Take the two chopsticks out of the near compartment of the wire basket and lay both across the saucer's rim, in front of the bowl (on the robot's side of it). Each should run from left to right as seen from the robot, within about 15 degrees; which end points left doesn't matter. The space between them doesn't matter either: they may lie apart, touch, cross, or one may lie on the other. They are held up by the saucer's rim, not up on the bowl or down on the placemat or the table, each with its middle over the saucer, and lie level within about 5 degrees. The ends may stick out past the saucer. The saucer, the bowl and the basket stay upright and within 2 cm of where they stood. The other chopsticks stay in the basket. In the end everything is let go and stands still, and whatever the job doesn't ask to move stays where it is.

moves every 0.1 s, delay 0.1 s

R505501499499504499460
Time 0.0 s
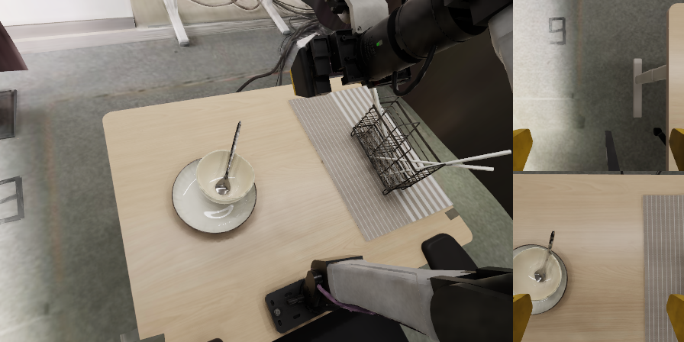C560 R539568328481588544592501538095 L412569276482589542592500540094

R510501498498508499460
R522502496496518497460
R534503493494526496475
R547504490493537494484
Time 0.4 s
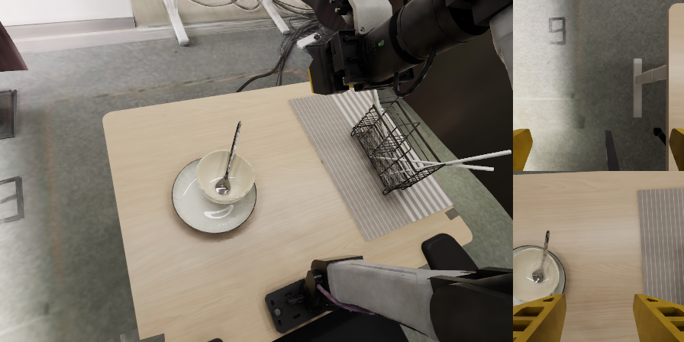C560 R542569328485589544595501530041 L412569276482589542592500540094

R556504488492545492500
R561503487494550491500
R564503487495553489500
R565503486497554488500
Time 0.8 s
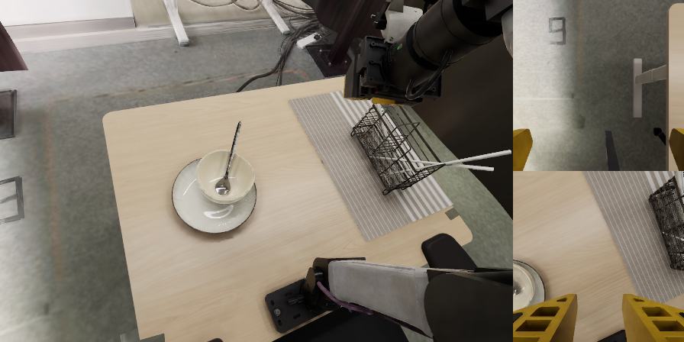C560 R555571326505592539600497496031 L412569276482589542592500540094

R566502486499554486500
R566502487501554485500
R567501487502553483500
R567501487504553481500
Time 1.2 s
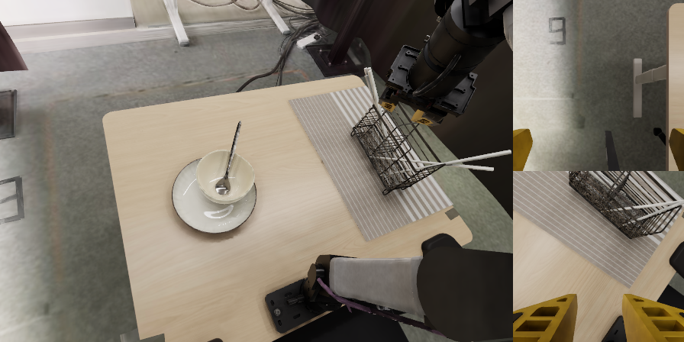C560 R577573323535591524580484442031 L412569276482589542592500540094

R567501486504552480500
R567501486507551478500
R567500487508550477500
R565499488511548475500
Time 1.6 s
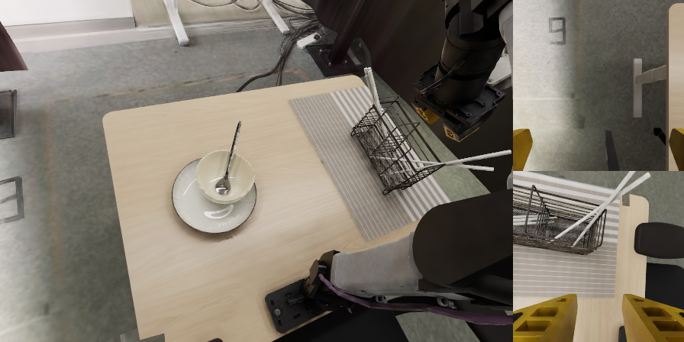C560 R594575320554584505544477413031 L412569276482589542592500540094

R563498489512545474500
R555495491512538475500
R548494492511532476500
R536491494509524480500
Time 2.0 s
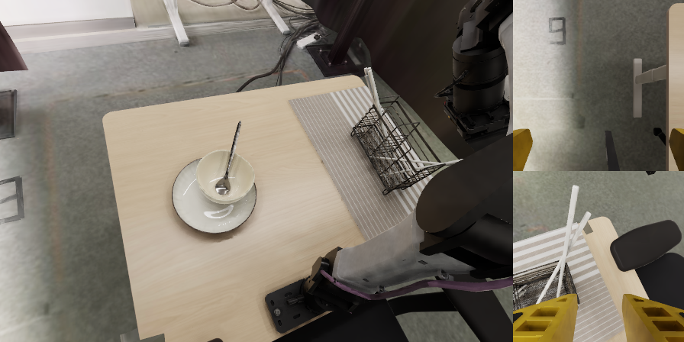C560 R615578317567572481492482402031 L412569276482589542592500540094

R528490496507518483500
R518488497505511487500
R512488497503507490500
R508490496501504493500
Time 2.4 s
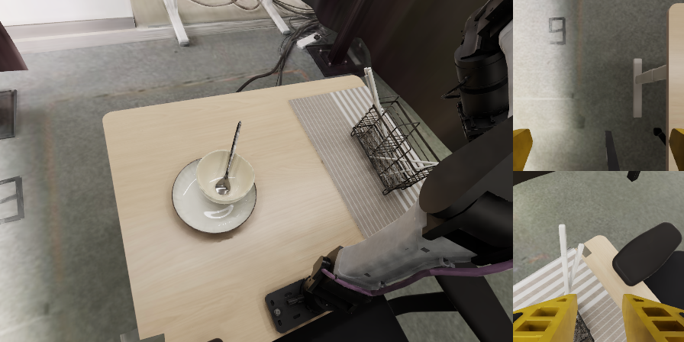C560 R622578317572565475475491404031 L412569276482589542592500540094

R506491495499503494500
R506491495498502495500
R505491495498502495500
R504492496499502496500
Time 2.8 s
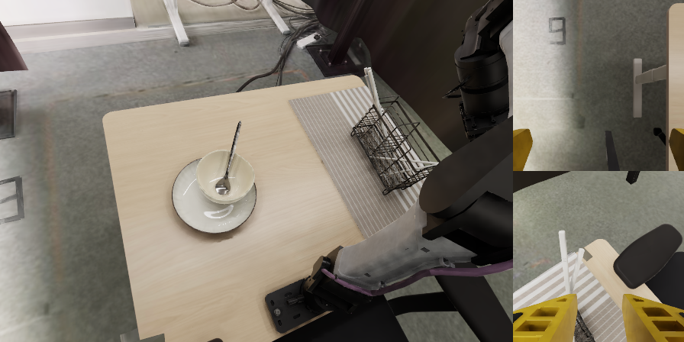C560 R623577317573564475473493404031 L412569276482589542592500540094

R503495497499501497500
R501498498
hold
hold
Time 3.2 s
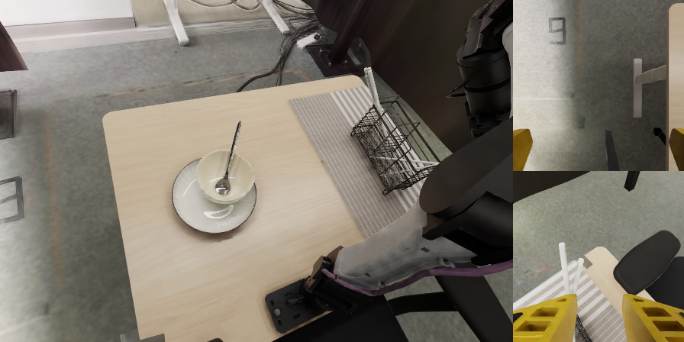C560 R624575316575561474471494404031 L412569276482589542592500540094

R499502499
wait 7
R504505504499501501500
R509509508498502501500
R518517517497505501500
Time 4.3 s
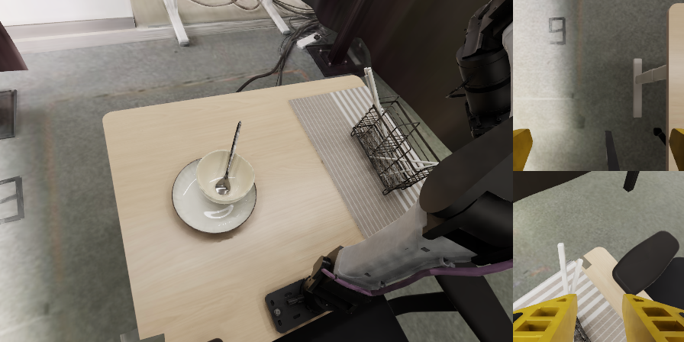C560 R624576316575561473471493405031 L412569276482589542592500540094

R526521524497507501500
R529521521498508500500
R527519512498508499500
R520511502499506499500
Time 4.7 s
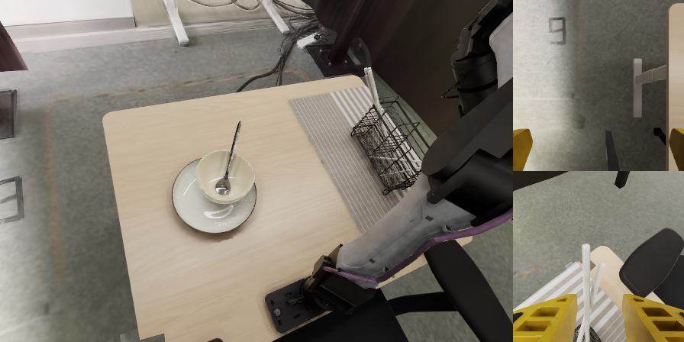C560 R632585322571561464465486407031 L412569276482589542592500540094

R515504499501504498500
R509498499502502497500
R506496502502500497500
R503497503502500497500
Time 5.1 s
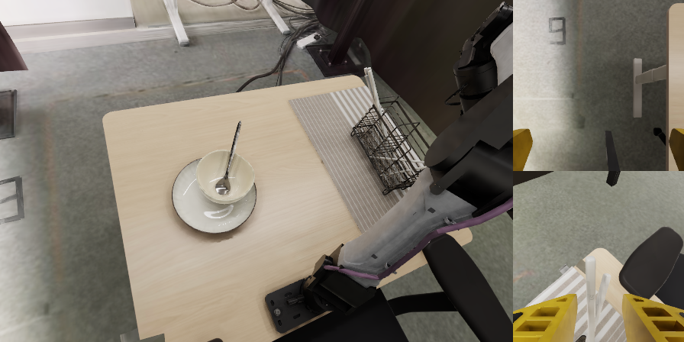C560 R636588321569561460461484409031 L412569276482589542592500540094

R502497503
R502497502
R502497502
R502497502
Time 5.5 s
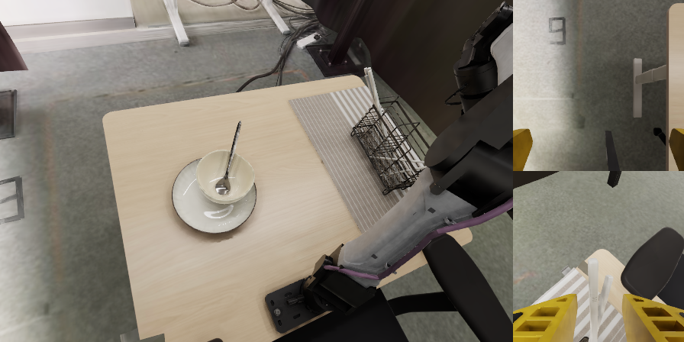C560 R637588322569560461461485409031 L412569276482589542592500540094

R501498501
R500498501
hold
hold
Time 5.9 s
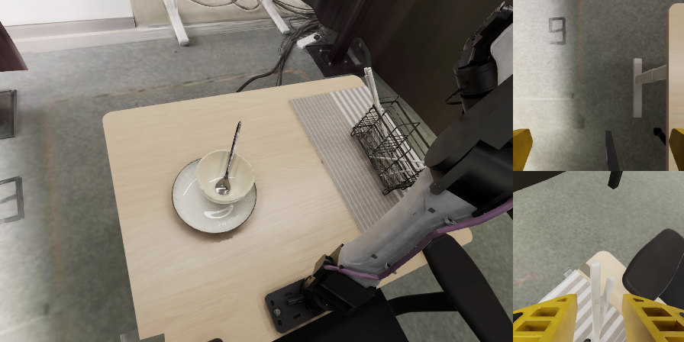C560 R637587322570560461461486409031 L412569276482589542592500540094

hold
R506504498500500500495
R512509497500500500495
R514512495500500500494
R513512493499500501494
R508508496500499501494
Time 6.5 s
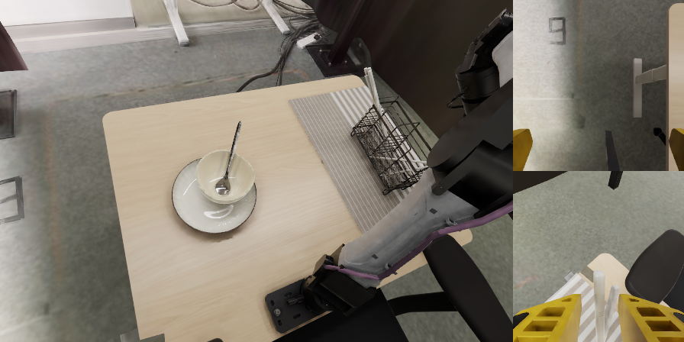C560 R640590321570560460460487409024 L412569276482589542592500540094

R504503499500498500494
R501501500500498500494
R499500499500499501494
R499498498500499501494
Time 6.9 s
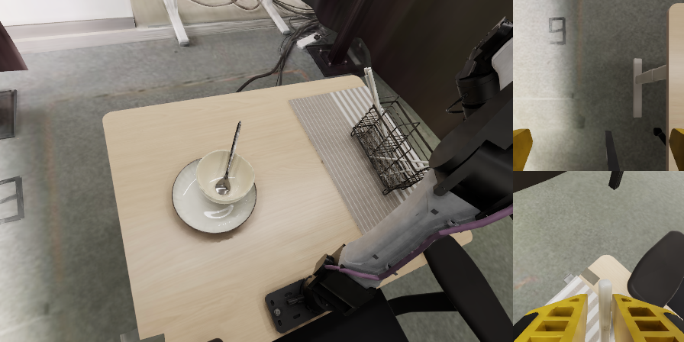C560 R642591321570559461460487409016 L412569276482589542592500540094

R499498497500500501495
R499499497500500501495
R499499498501500500495
R499499498501500500495
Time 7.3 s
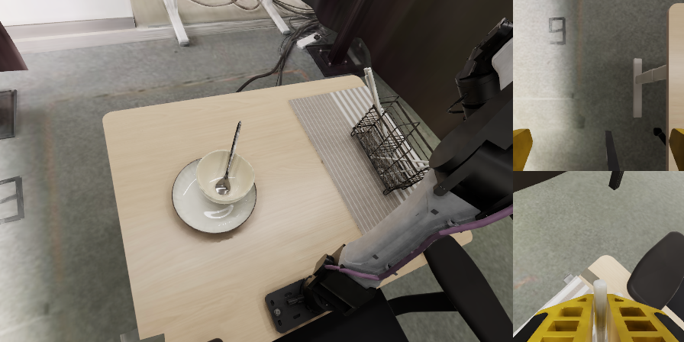C560 R642591321570559461461486409008 L412569276482589542592500540094

R499499499501500500495
R496492503500500497495
R493486505498499494507
R497480504499499494500
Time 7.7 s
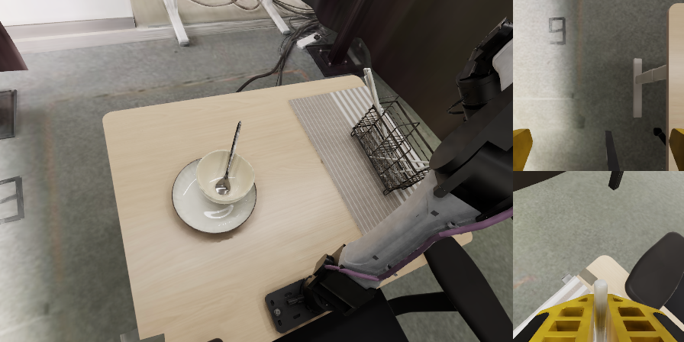C560 R641591320570559461461486409007 L412569276482589542592500540094

R502474502500498495500
R513462500503497496500
R522453497504495498500
R530452494507491505500
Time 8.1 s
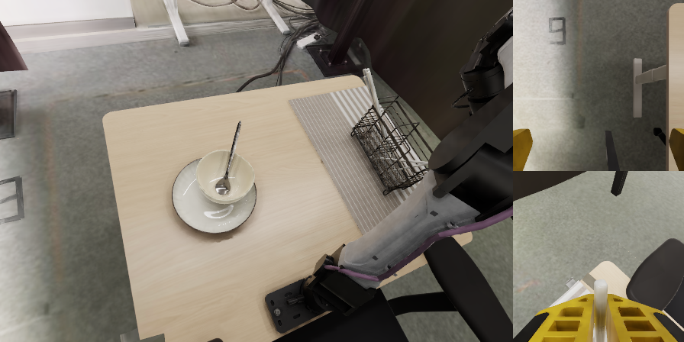C560 R642585321573557463462488408007 L412569276482589542592500540094

R534458492510489512500
R530466492516485517500
R524474495520482519500
R493494495518482525500
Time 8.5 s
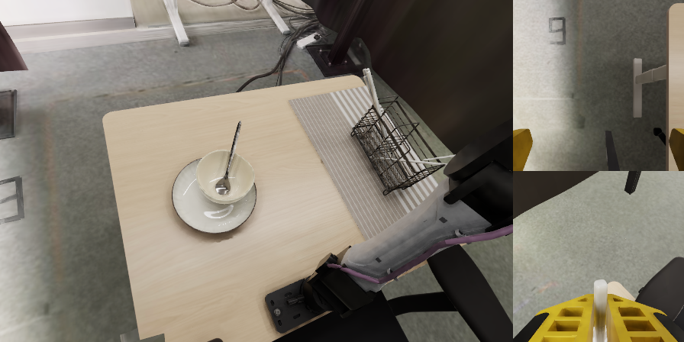C560 R654567314572565475467500406007 L412569276482589542592500540094

R464506495516483528500
R434522498507485529500
R415528499500487527500
R408534499495489524500
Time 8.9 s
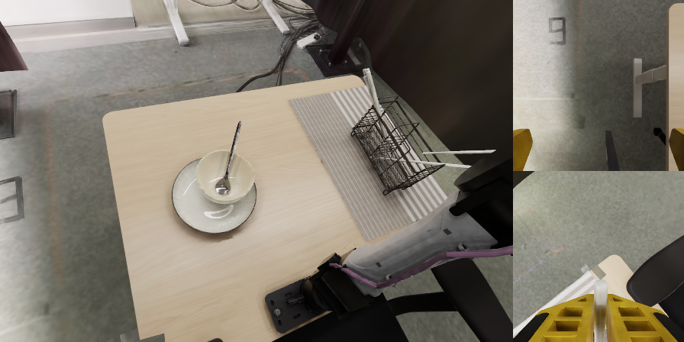C560 R646568308557582490476505403007 L412569276482589542592500540094

R410538500494490522500
R414540499495491519500
R417539498496492517500
R417538498498492516500
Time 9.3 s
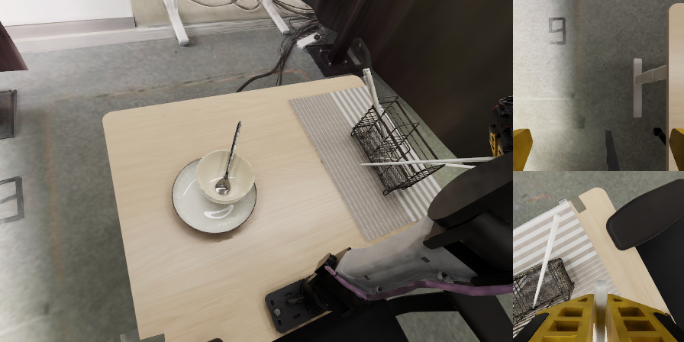C560 R617579307540591489490493401007 L412569276482589542592500540094

R417537499499492515500
R417538498500492515500
R417538499501492515500
R417539499502492515500
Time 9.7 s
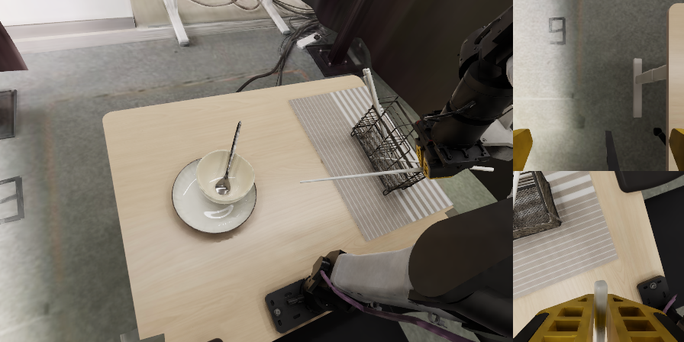C560 R591590306530595491506489401007 L412569276482589542592500540094

R418539500502493516500
R418540499502493516500
R417540499502494516500
R418540498503495516500
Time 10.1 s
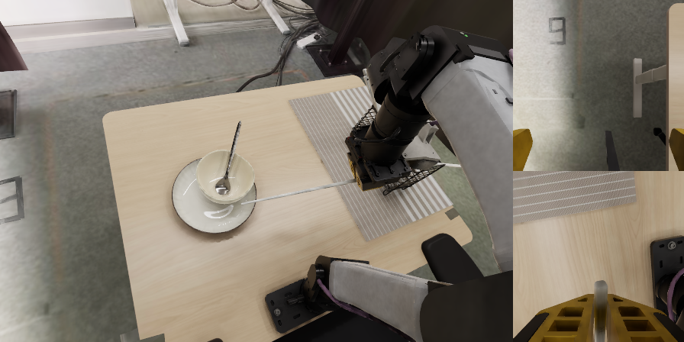C560 R565603304519598495523491403007 L412569276482589542592500540094

R420540499503497516500
R431536500503499514500
R439533501503501513500
R454527502502503510500
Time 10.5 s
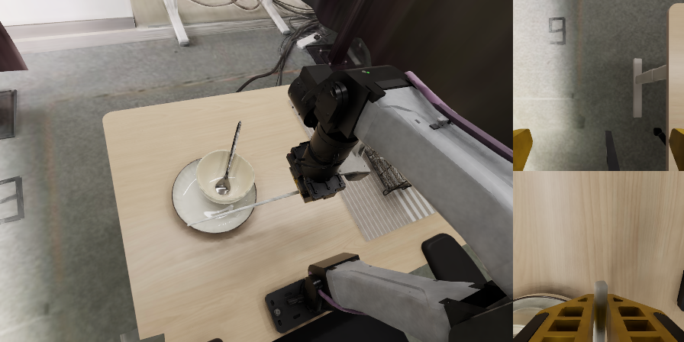C560 R545613303509600499535496406007 L412569276482589542592500540094

R465523502500503508500
R478515502499503505500
R486509501498503504500
R491506498497502502500
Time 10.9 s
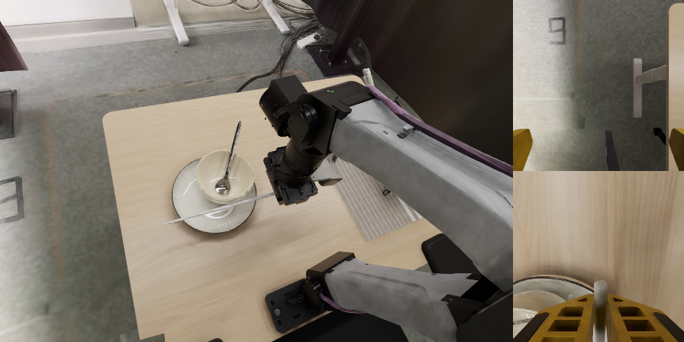C560 R534620304502600504535503406007 L412569276482589542592500540094

R493506496496501502500
R494506495496501501500
R495506495495500501500
R496505495496500501500
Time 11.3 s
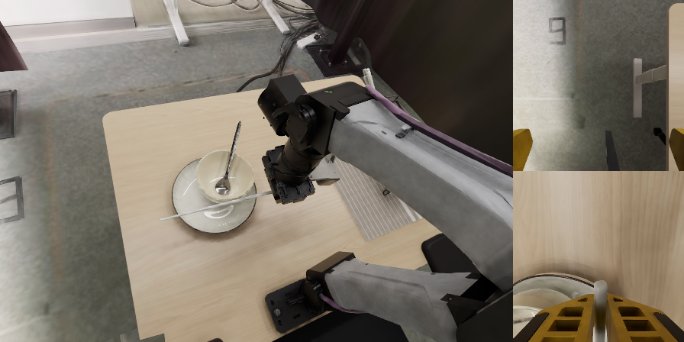C560 R533620305501600505533504406007 L412569276482589542592500540094

R498503496497500501500
R499501498
hold
hold
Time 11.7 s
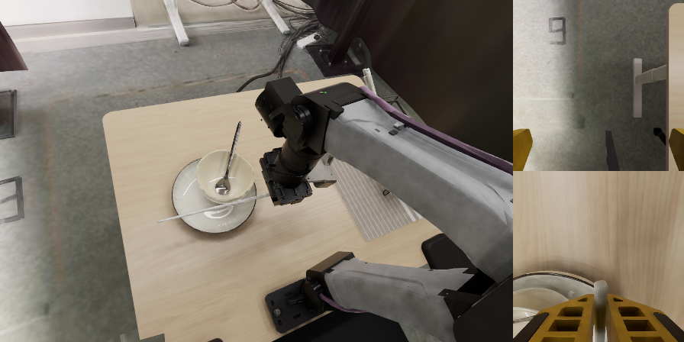C560 R532621304500600502533502406007 L412569276482589542592500540094

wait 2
R501505500
R502510500502500500500
R503521501504500501500
R504528503507500502500
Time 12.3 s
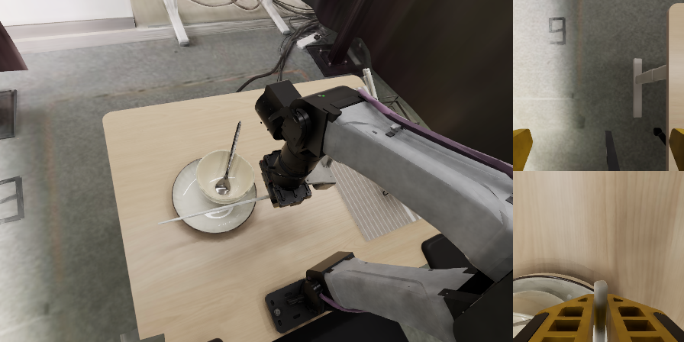C560 R532623303500600501533500406007 L412569276482589542592500540094

R502527506508500503500
R499522511509500503500
R496513514509499503500
R496509514508499502500
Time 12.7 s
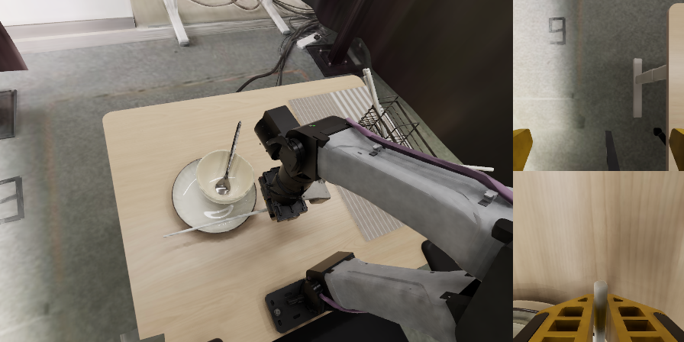C560 R533633301499600502533502406007 L412569276482589542592500540094

R498504511506500501500
R500502509504500500500
R501500506503500500500
R502500505
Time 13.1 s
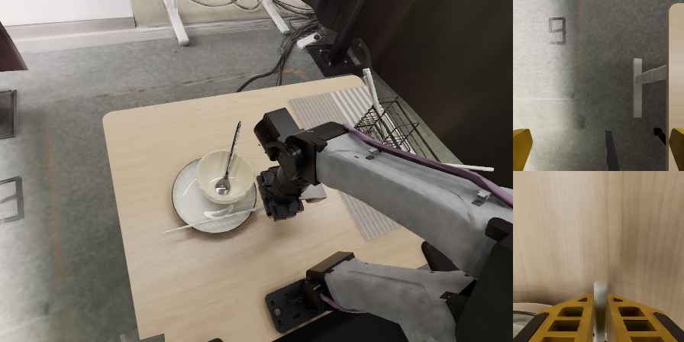C560 R532635303497600506533506406007 L412569276482589542592500540094

R502500504
R502500504
R502500503
R502500503
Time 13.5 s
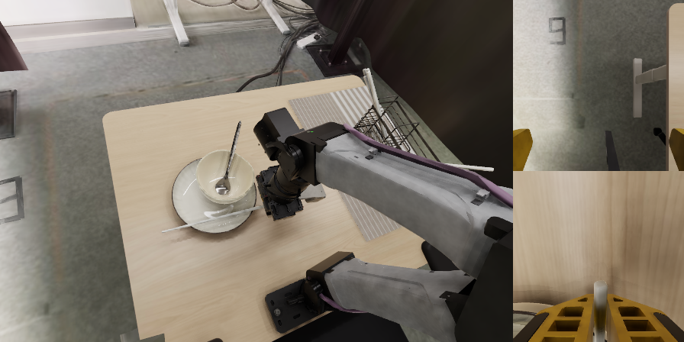C560 R532635303497600507533507406007 L412569276482589542592500540094

R502500502
R502499501
hold
hold
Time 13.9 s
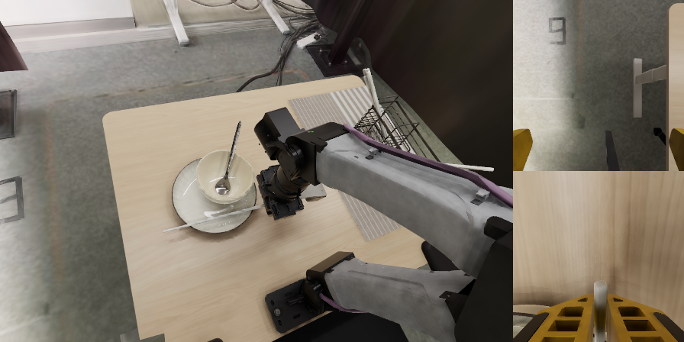C560 R533635304497600507533508406007 L412569276482589542592500540094

hold
hold
R500500500500500500524
R500500500500500500524
R500500500500500500515
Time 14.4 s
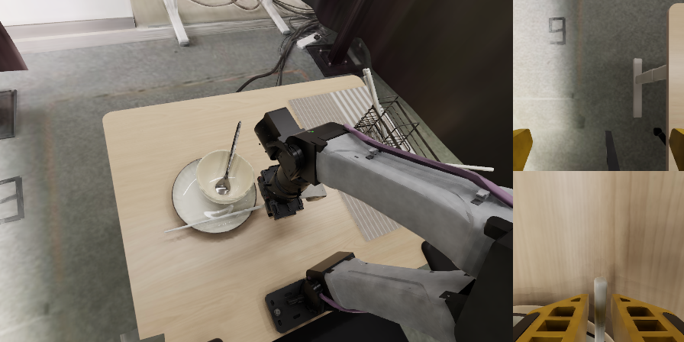C560 R533635304498600508534508406016 L412569276482589542592500540094

hold
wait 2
R500494499
R500488499
R501475499
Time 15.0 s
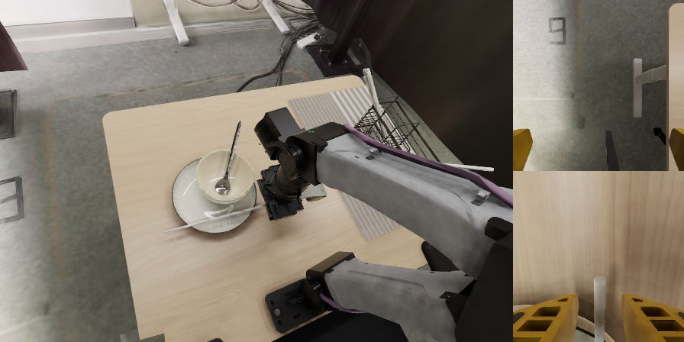C560 R533634303498600508534508406030 L412569276482589542592500540094

R501463500
R516454506499506500500
R534452507496512499500
R556456508492518496500
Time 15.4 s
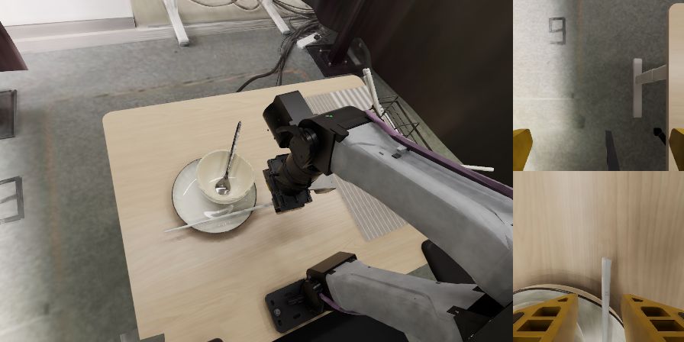C560 R536624306497599510529510405030 L412569276482589542592500540094

R565459507491520494500
R571463507491521493500
R574467508490520492500
R576470509491519491500
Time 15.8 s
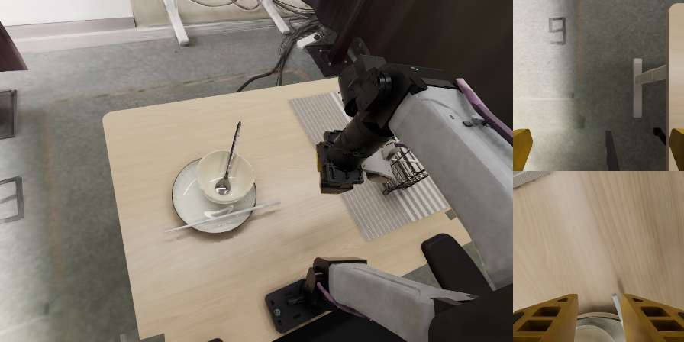C560 R558611311504600506500506400030 L412569276482589542592500540094

R577471512492518490500
R578472513494518489500
R580473513494518489500
R582477513494518487500
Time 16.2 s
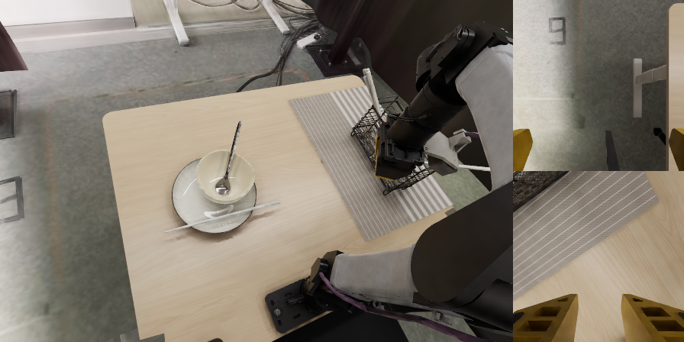C560 R585601316514599499475502403030 L412569276482589542592500540094

R583480513494518486500
R582487511492517484500
R582491510491517483500
R572497505490515484500
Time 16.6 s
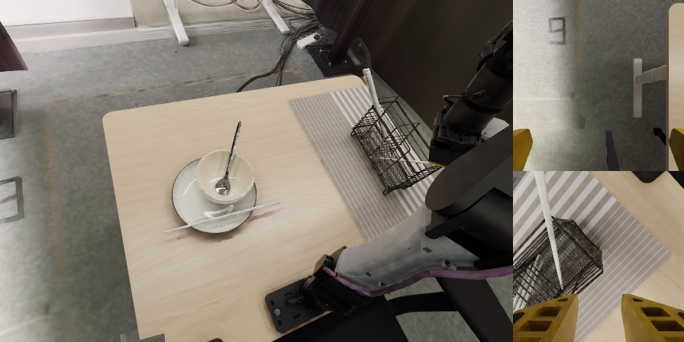C560 R612595320526596490455503411030 L412569276482589542592500540094

R563501502490513486500
R544503498490510489500
R532504498492508492500
R518503498494505495500
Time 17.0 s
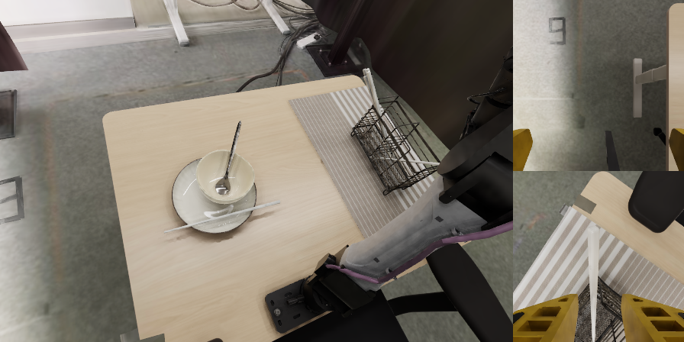C560 R631596321536591478445502416030 L412569276482589542592500540094

R510501499496503497500
R506500499497502498500
R504500501498502498500
R504501501499502498500
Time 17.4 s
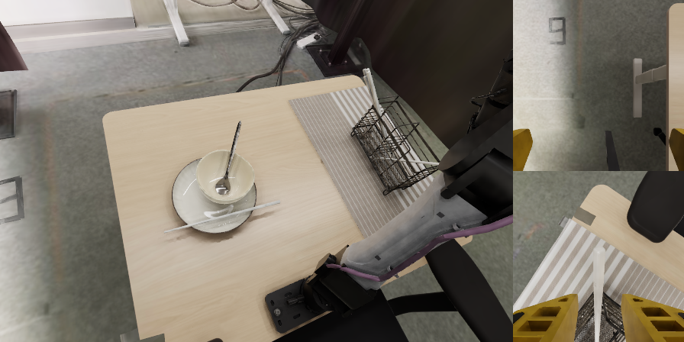C560 R633596320538589475444500417030 L412569276482589542592500540094

R504502502
R503502502
R502502502
hold
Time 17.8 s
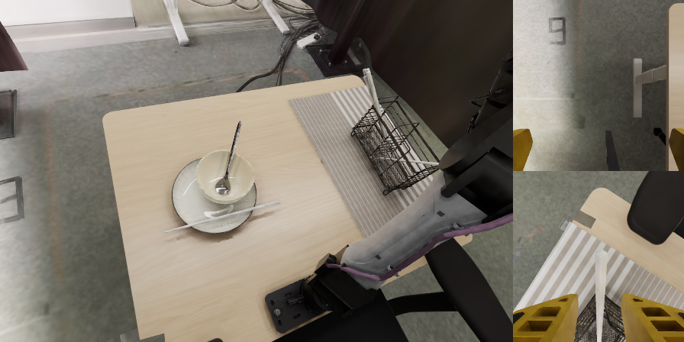C560 R634597320538589474443500418030 L412569276482589542592500540094

hold
hold
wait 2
R503506497500501500495
R505513494500501500495
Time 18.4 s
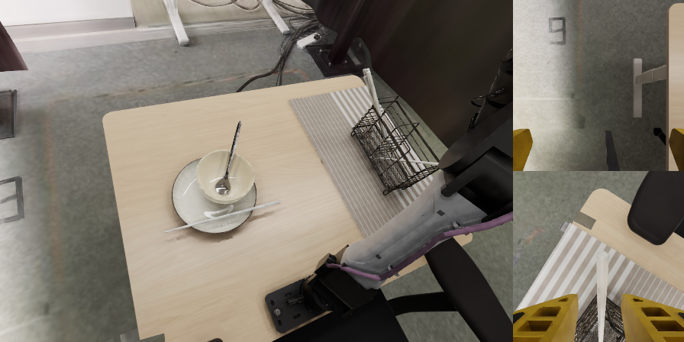C560 R634597320538588473442500418030 L412569276482589542592500540094

R506517494500501501494
R507517493500501501494
R506509496501500500494
R503505499501499500494
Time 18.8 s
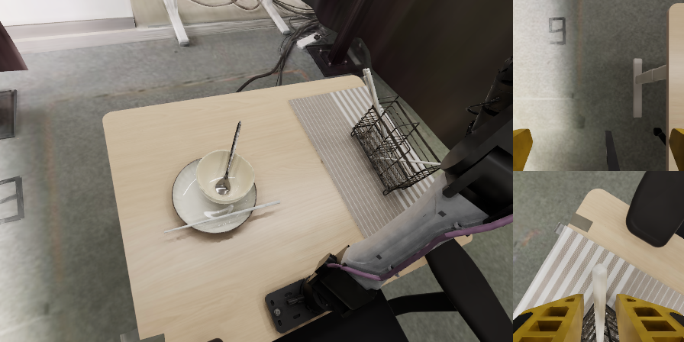C560 R636601318537588472440499420021 L412569276482589542592500540094

R500503499501498500494
R499503499500498500494
R499502498500498501494
R499500498500499500495
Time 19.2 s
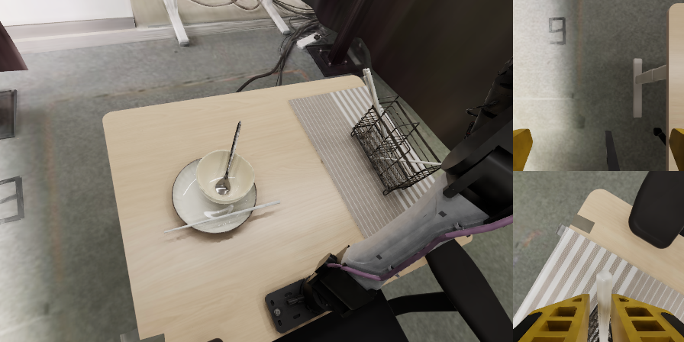C560 R637602318538588472440500420013 L412569276482589542592500540094

R499499498500499500495
R499499498501499500495
R499499499501500500495
R499499499501500500495
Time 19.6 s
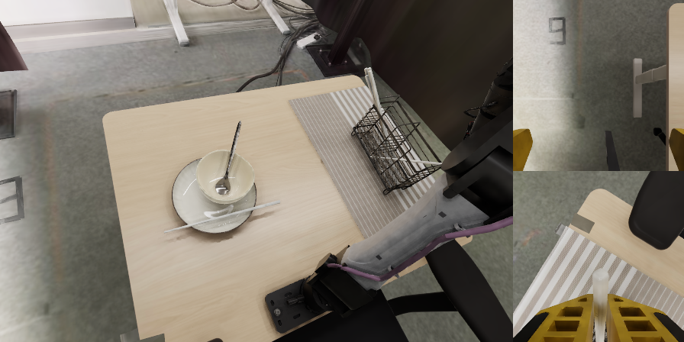C560 R636602318538588472442500419008 L412569276482589542592500540094

R499492502498500498495
R498484505496499496507
R502479503498498495500
R507479499499497495500
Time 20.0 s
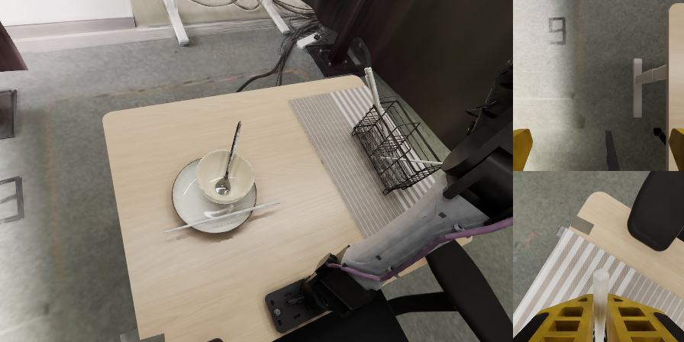C560 R637601318539588472442499419007 L412569276482589542592500540094

R515477492503493495500
R523468487506490493500
R531459482513488494500
R533456481517486496500
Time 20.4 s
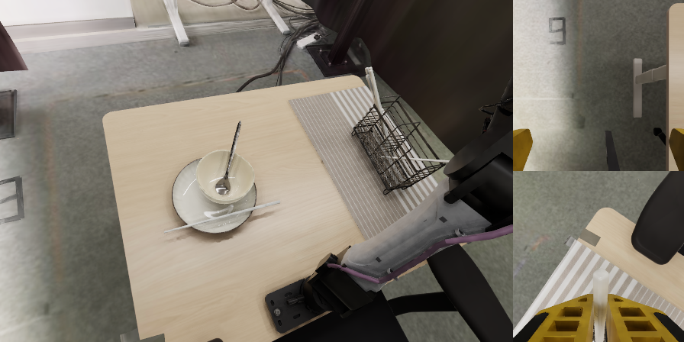C560 R640595316544586475446503416008 L412569276482589542592500540094

R529463484523486500500
R524468489528486503500
R502471491532489506500
R482472490536493508500
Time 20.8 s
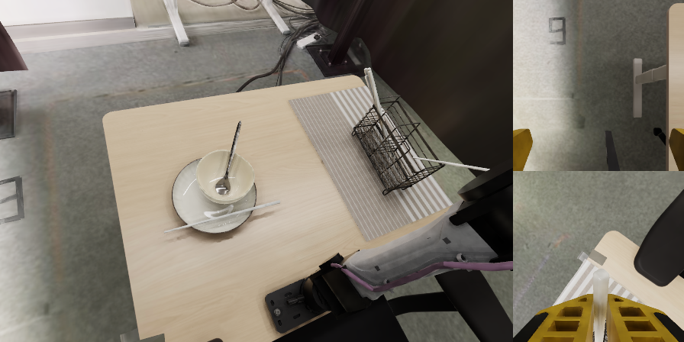C560 R650584303545589495450521416008 L412569276482589542592500540094

R451484497527490510500
R429499503517487513500
R419514508507483514500
R416522510502480514500
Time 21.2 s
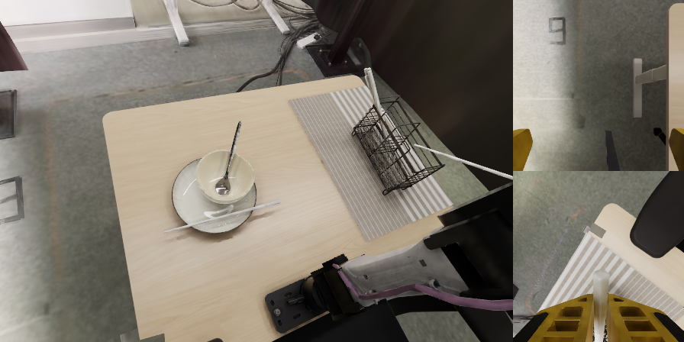C560 R639579296539591515449535421008 L412569276482589542592500540094

R416525509499479512500
R417523507498479511500
R418523507499478509500
R419524506500478509500
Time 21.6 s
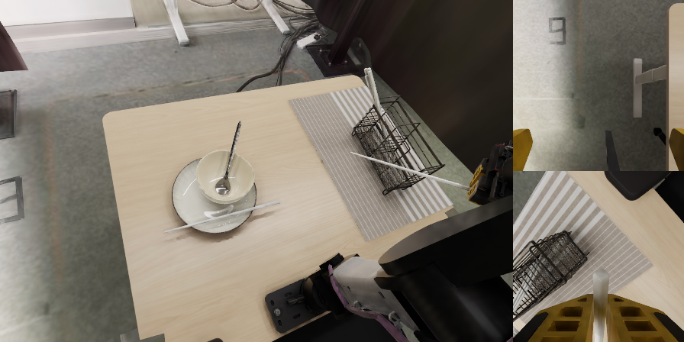C560 R608588297522596520465527410008 L412569276482589542592500540094

R419526505501478509500
R420526505503478509500
R422525505505479509500
R423525505507480509500
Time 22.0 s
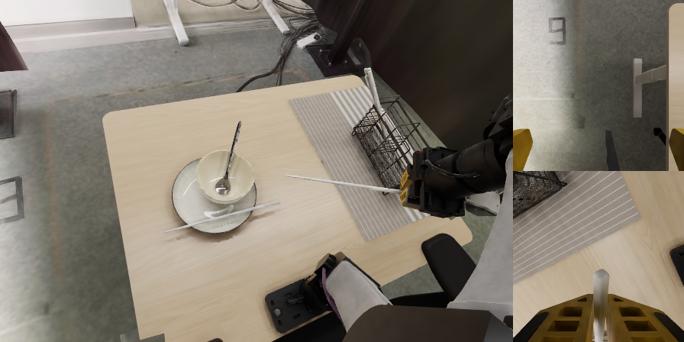C560 R582597298510597523490524403008 L412569276482589542592500540094

R427524507510481510500
R429524509512482511500
R432523510513484513500
R432521511514485514500
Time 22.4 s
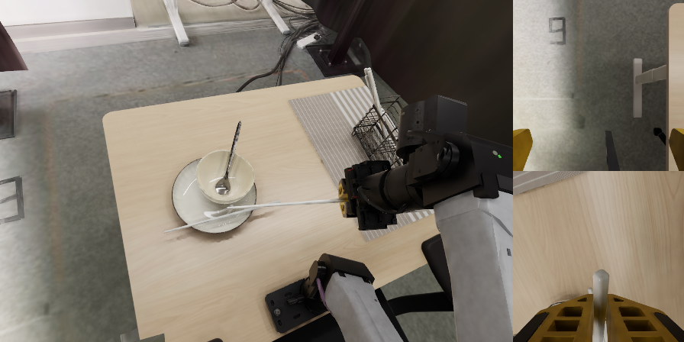C560 R558607297496595531517531406008 L412569276482589542592500540094

R435520512515488516500
R436519513516489517500
R445514514516494516500
R451509515516496515500
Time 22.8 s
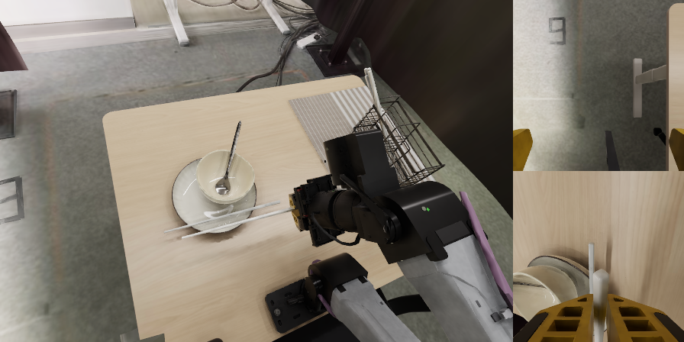C560 R538617296478590538533543416008 L412569276482589542592500540094

R463503516514500513500
R472499516513502511500
R482494515510503508500
R487492512507503507500
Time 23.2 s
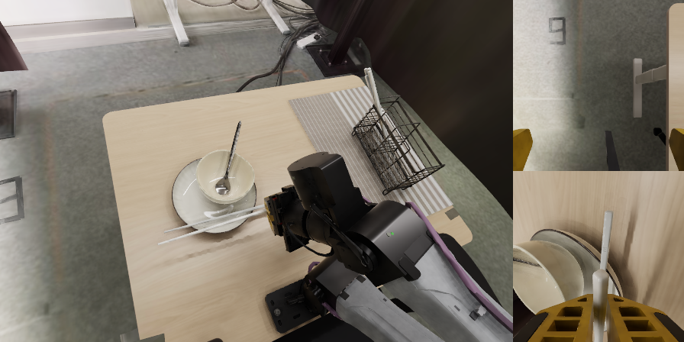C560 R528621297468583545533554423008 L412569276482589542592500540094

R491491510505502505500
R492493507503501504500
R493495505502500503500
R493495504502500503500
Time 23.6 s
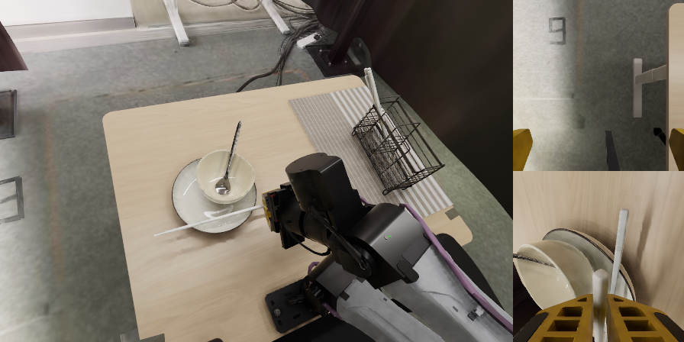C560 R527620299467581549530558424008 L412569276482589542592500540094

R494496503
R496497502
R498499502
hold
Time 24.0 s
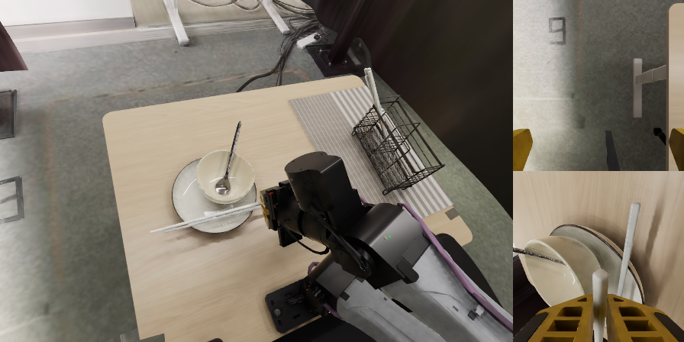C560 R526619300466579550529560425008 L412569276482589542592500540094

hold
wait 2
R500504499
R500509500
R500519499
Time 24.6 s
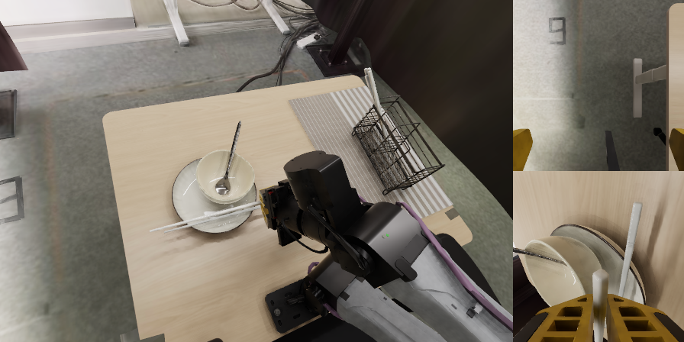C560 R526620300465579551529560426008 L412569276482589542592500540094

R501528499
R500528500
R499523501
R497513503502500502500
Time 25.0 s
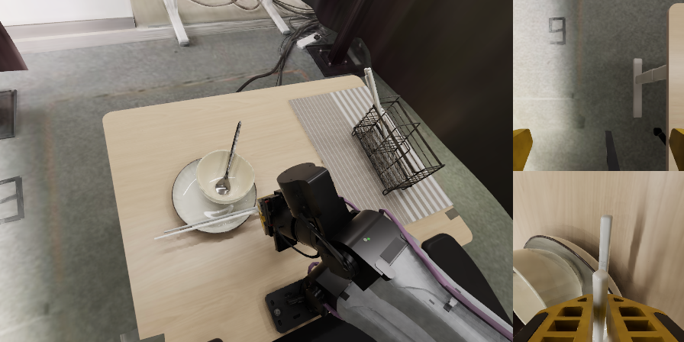C560 R526628299467581549530558424008 L412569276482589542592500540094

R497508504502500502500
R497503503
R498502502
R499503500
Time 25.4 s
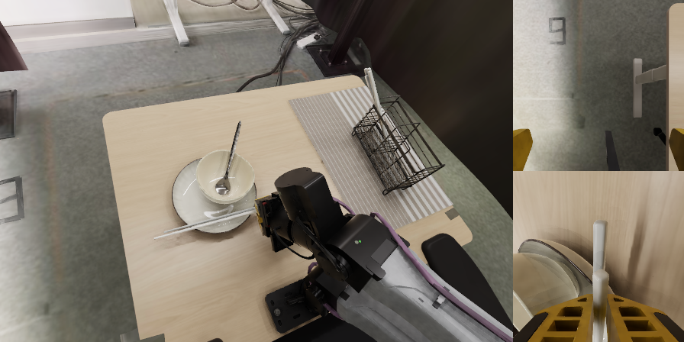C560 R526631300466579550529560425008 L412569276482589542592500540094

R500503499
R501504499
R501503499
R501503499
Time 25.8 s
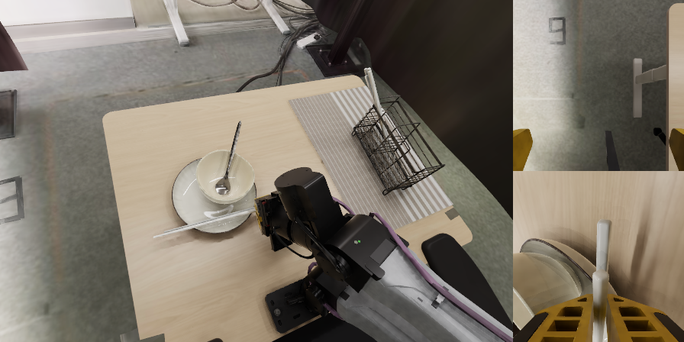C560 R525631300465579551529560425008 L412569276482589542592500540094

R501502499
hold
hold
hold
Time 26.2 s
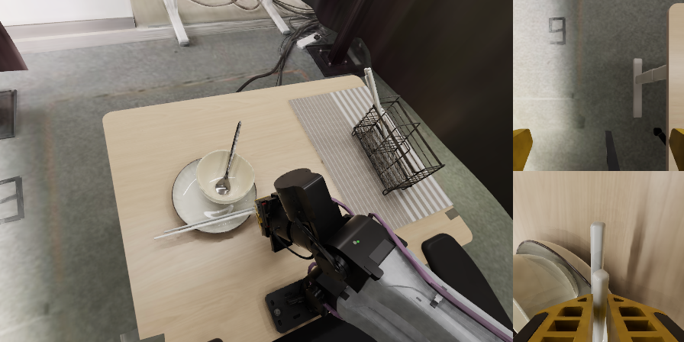C560 R526632300466579550529560425008 L412569276482589542592500540094

hold
R500499500500500501514
R500499500500499501510
R499499499500499500506
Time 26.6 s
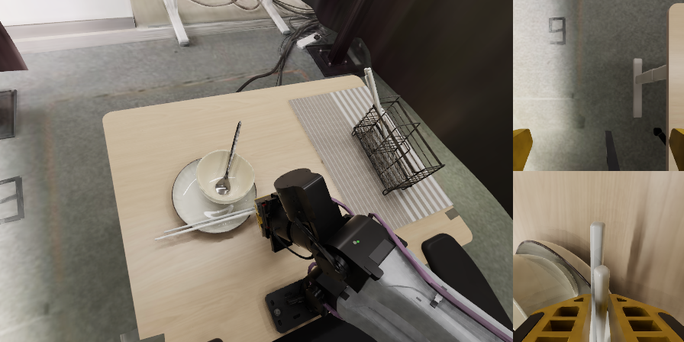C560 R526632300466579550529560425015 L412569276482589542592500540094

hold
hold
hold
hold
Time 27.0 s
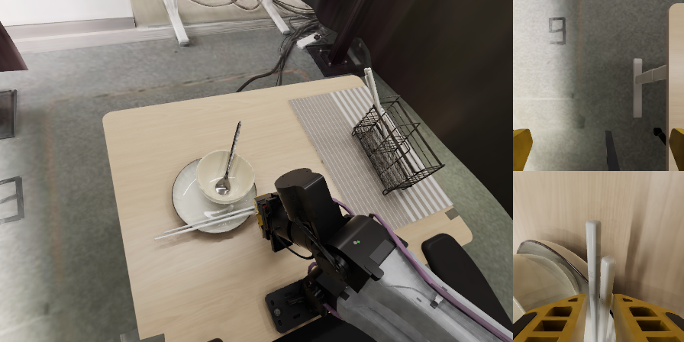C560 R526632300465579550529560425018 L412569276482589542592500540094

R501496498
R502493497
R504484494
R505475492
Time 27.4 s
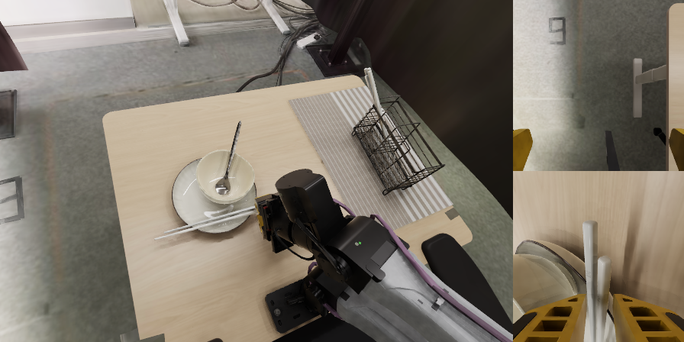C560 R526632299466580550529559425018 L412569276482589542592500540094

R505463492
R506458491
R504459496
R502460501
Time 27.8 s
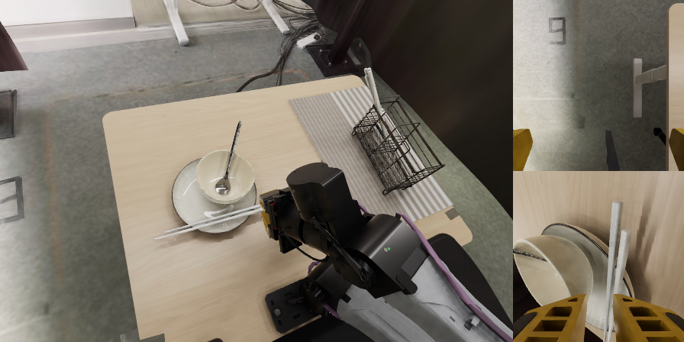C560 R526622298463578551529561427018 L412569276482589542592500540094

R500467505498502498500
R499473506498502498500
R500481505
R501485504
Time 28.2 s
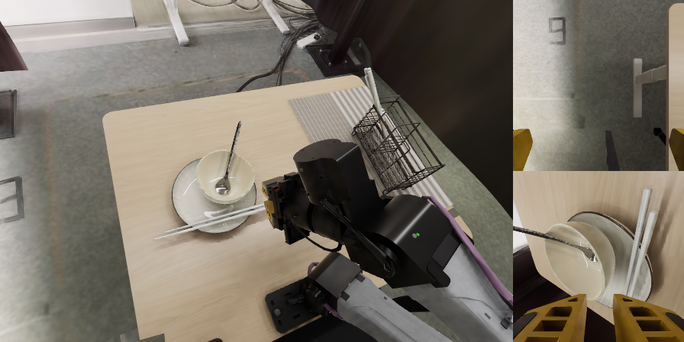C560 R525610299464579550530561426018 L412569276482589542592500540094

R501490502
R500493501
R500495501
R500495501
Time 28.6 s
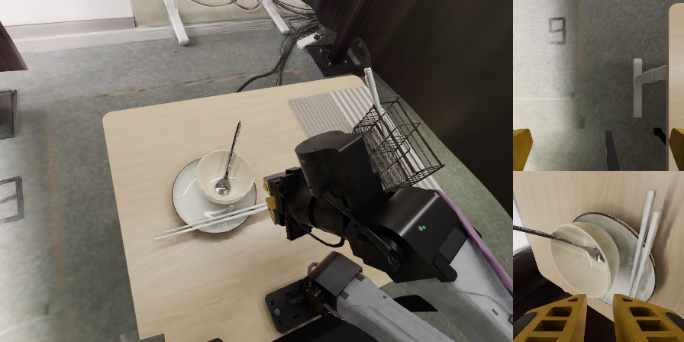C560 R525608300465579550529560426018 L412569276482589542592500540094

R500494501
R500494501
R500495501
R500497501
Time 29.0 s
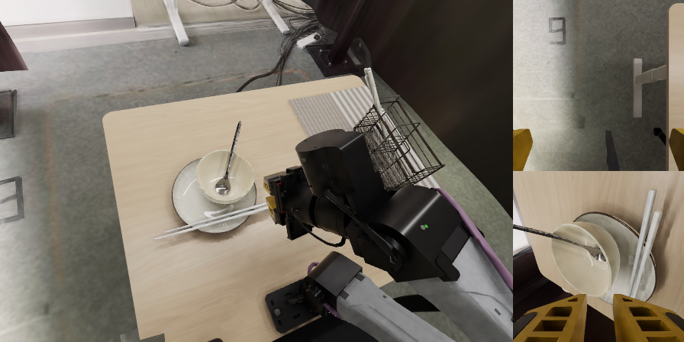C560 R525607300465579550529560426018 L412569276482589542592500540094

hold
hold
hold
hold
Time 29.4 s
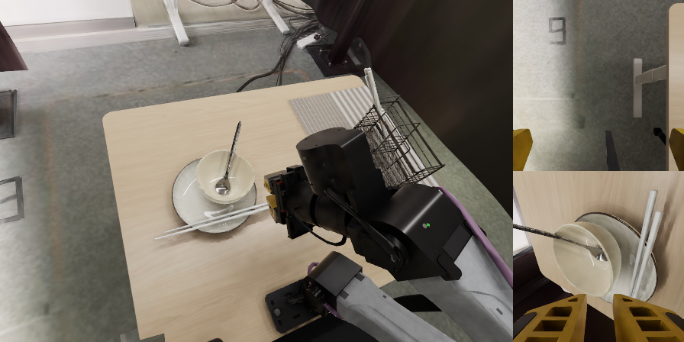C560 R525607300465579550529560426018 L412569276482589542592500540094

hold
hold
hold
hold
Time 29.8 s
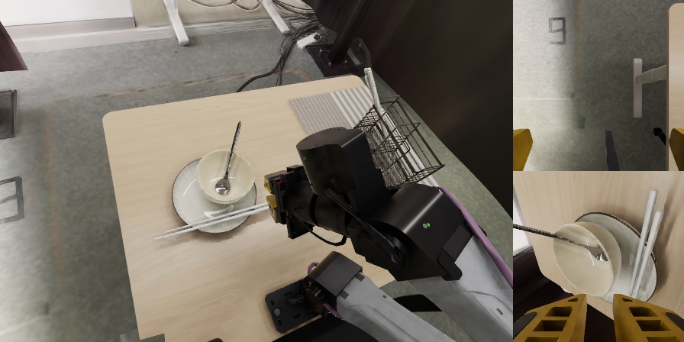C560 R526607300465579550529560426018 L412569276482589542592500540094

hold
hold
hold
hold
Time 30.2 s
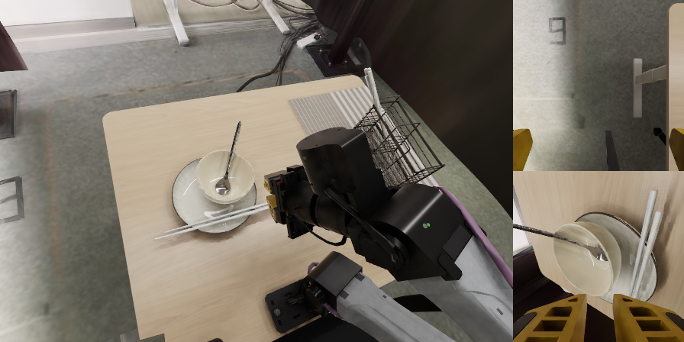C560 R525607300465579550529560426018 L412569276482589542592500540094

hold
hold
hold
hold
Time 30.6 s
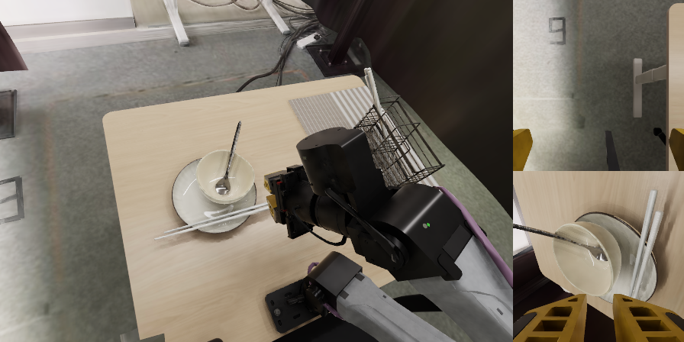C560 R525607300465579550529560426018 L412569276482589542592500540094

done
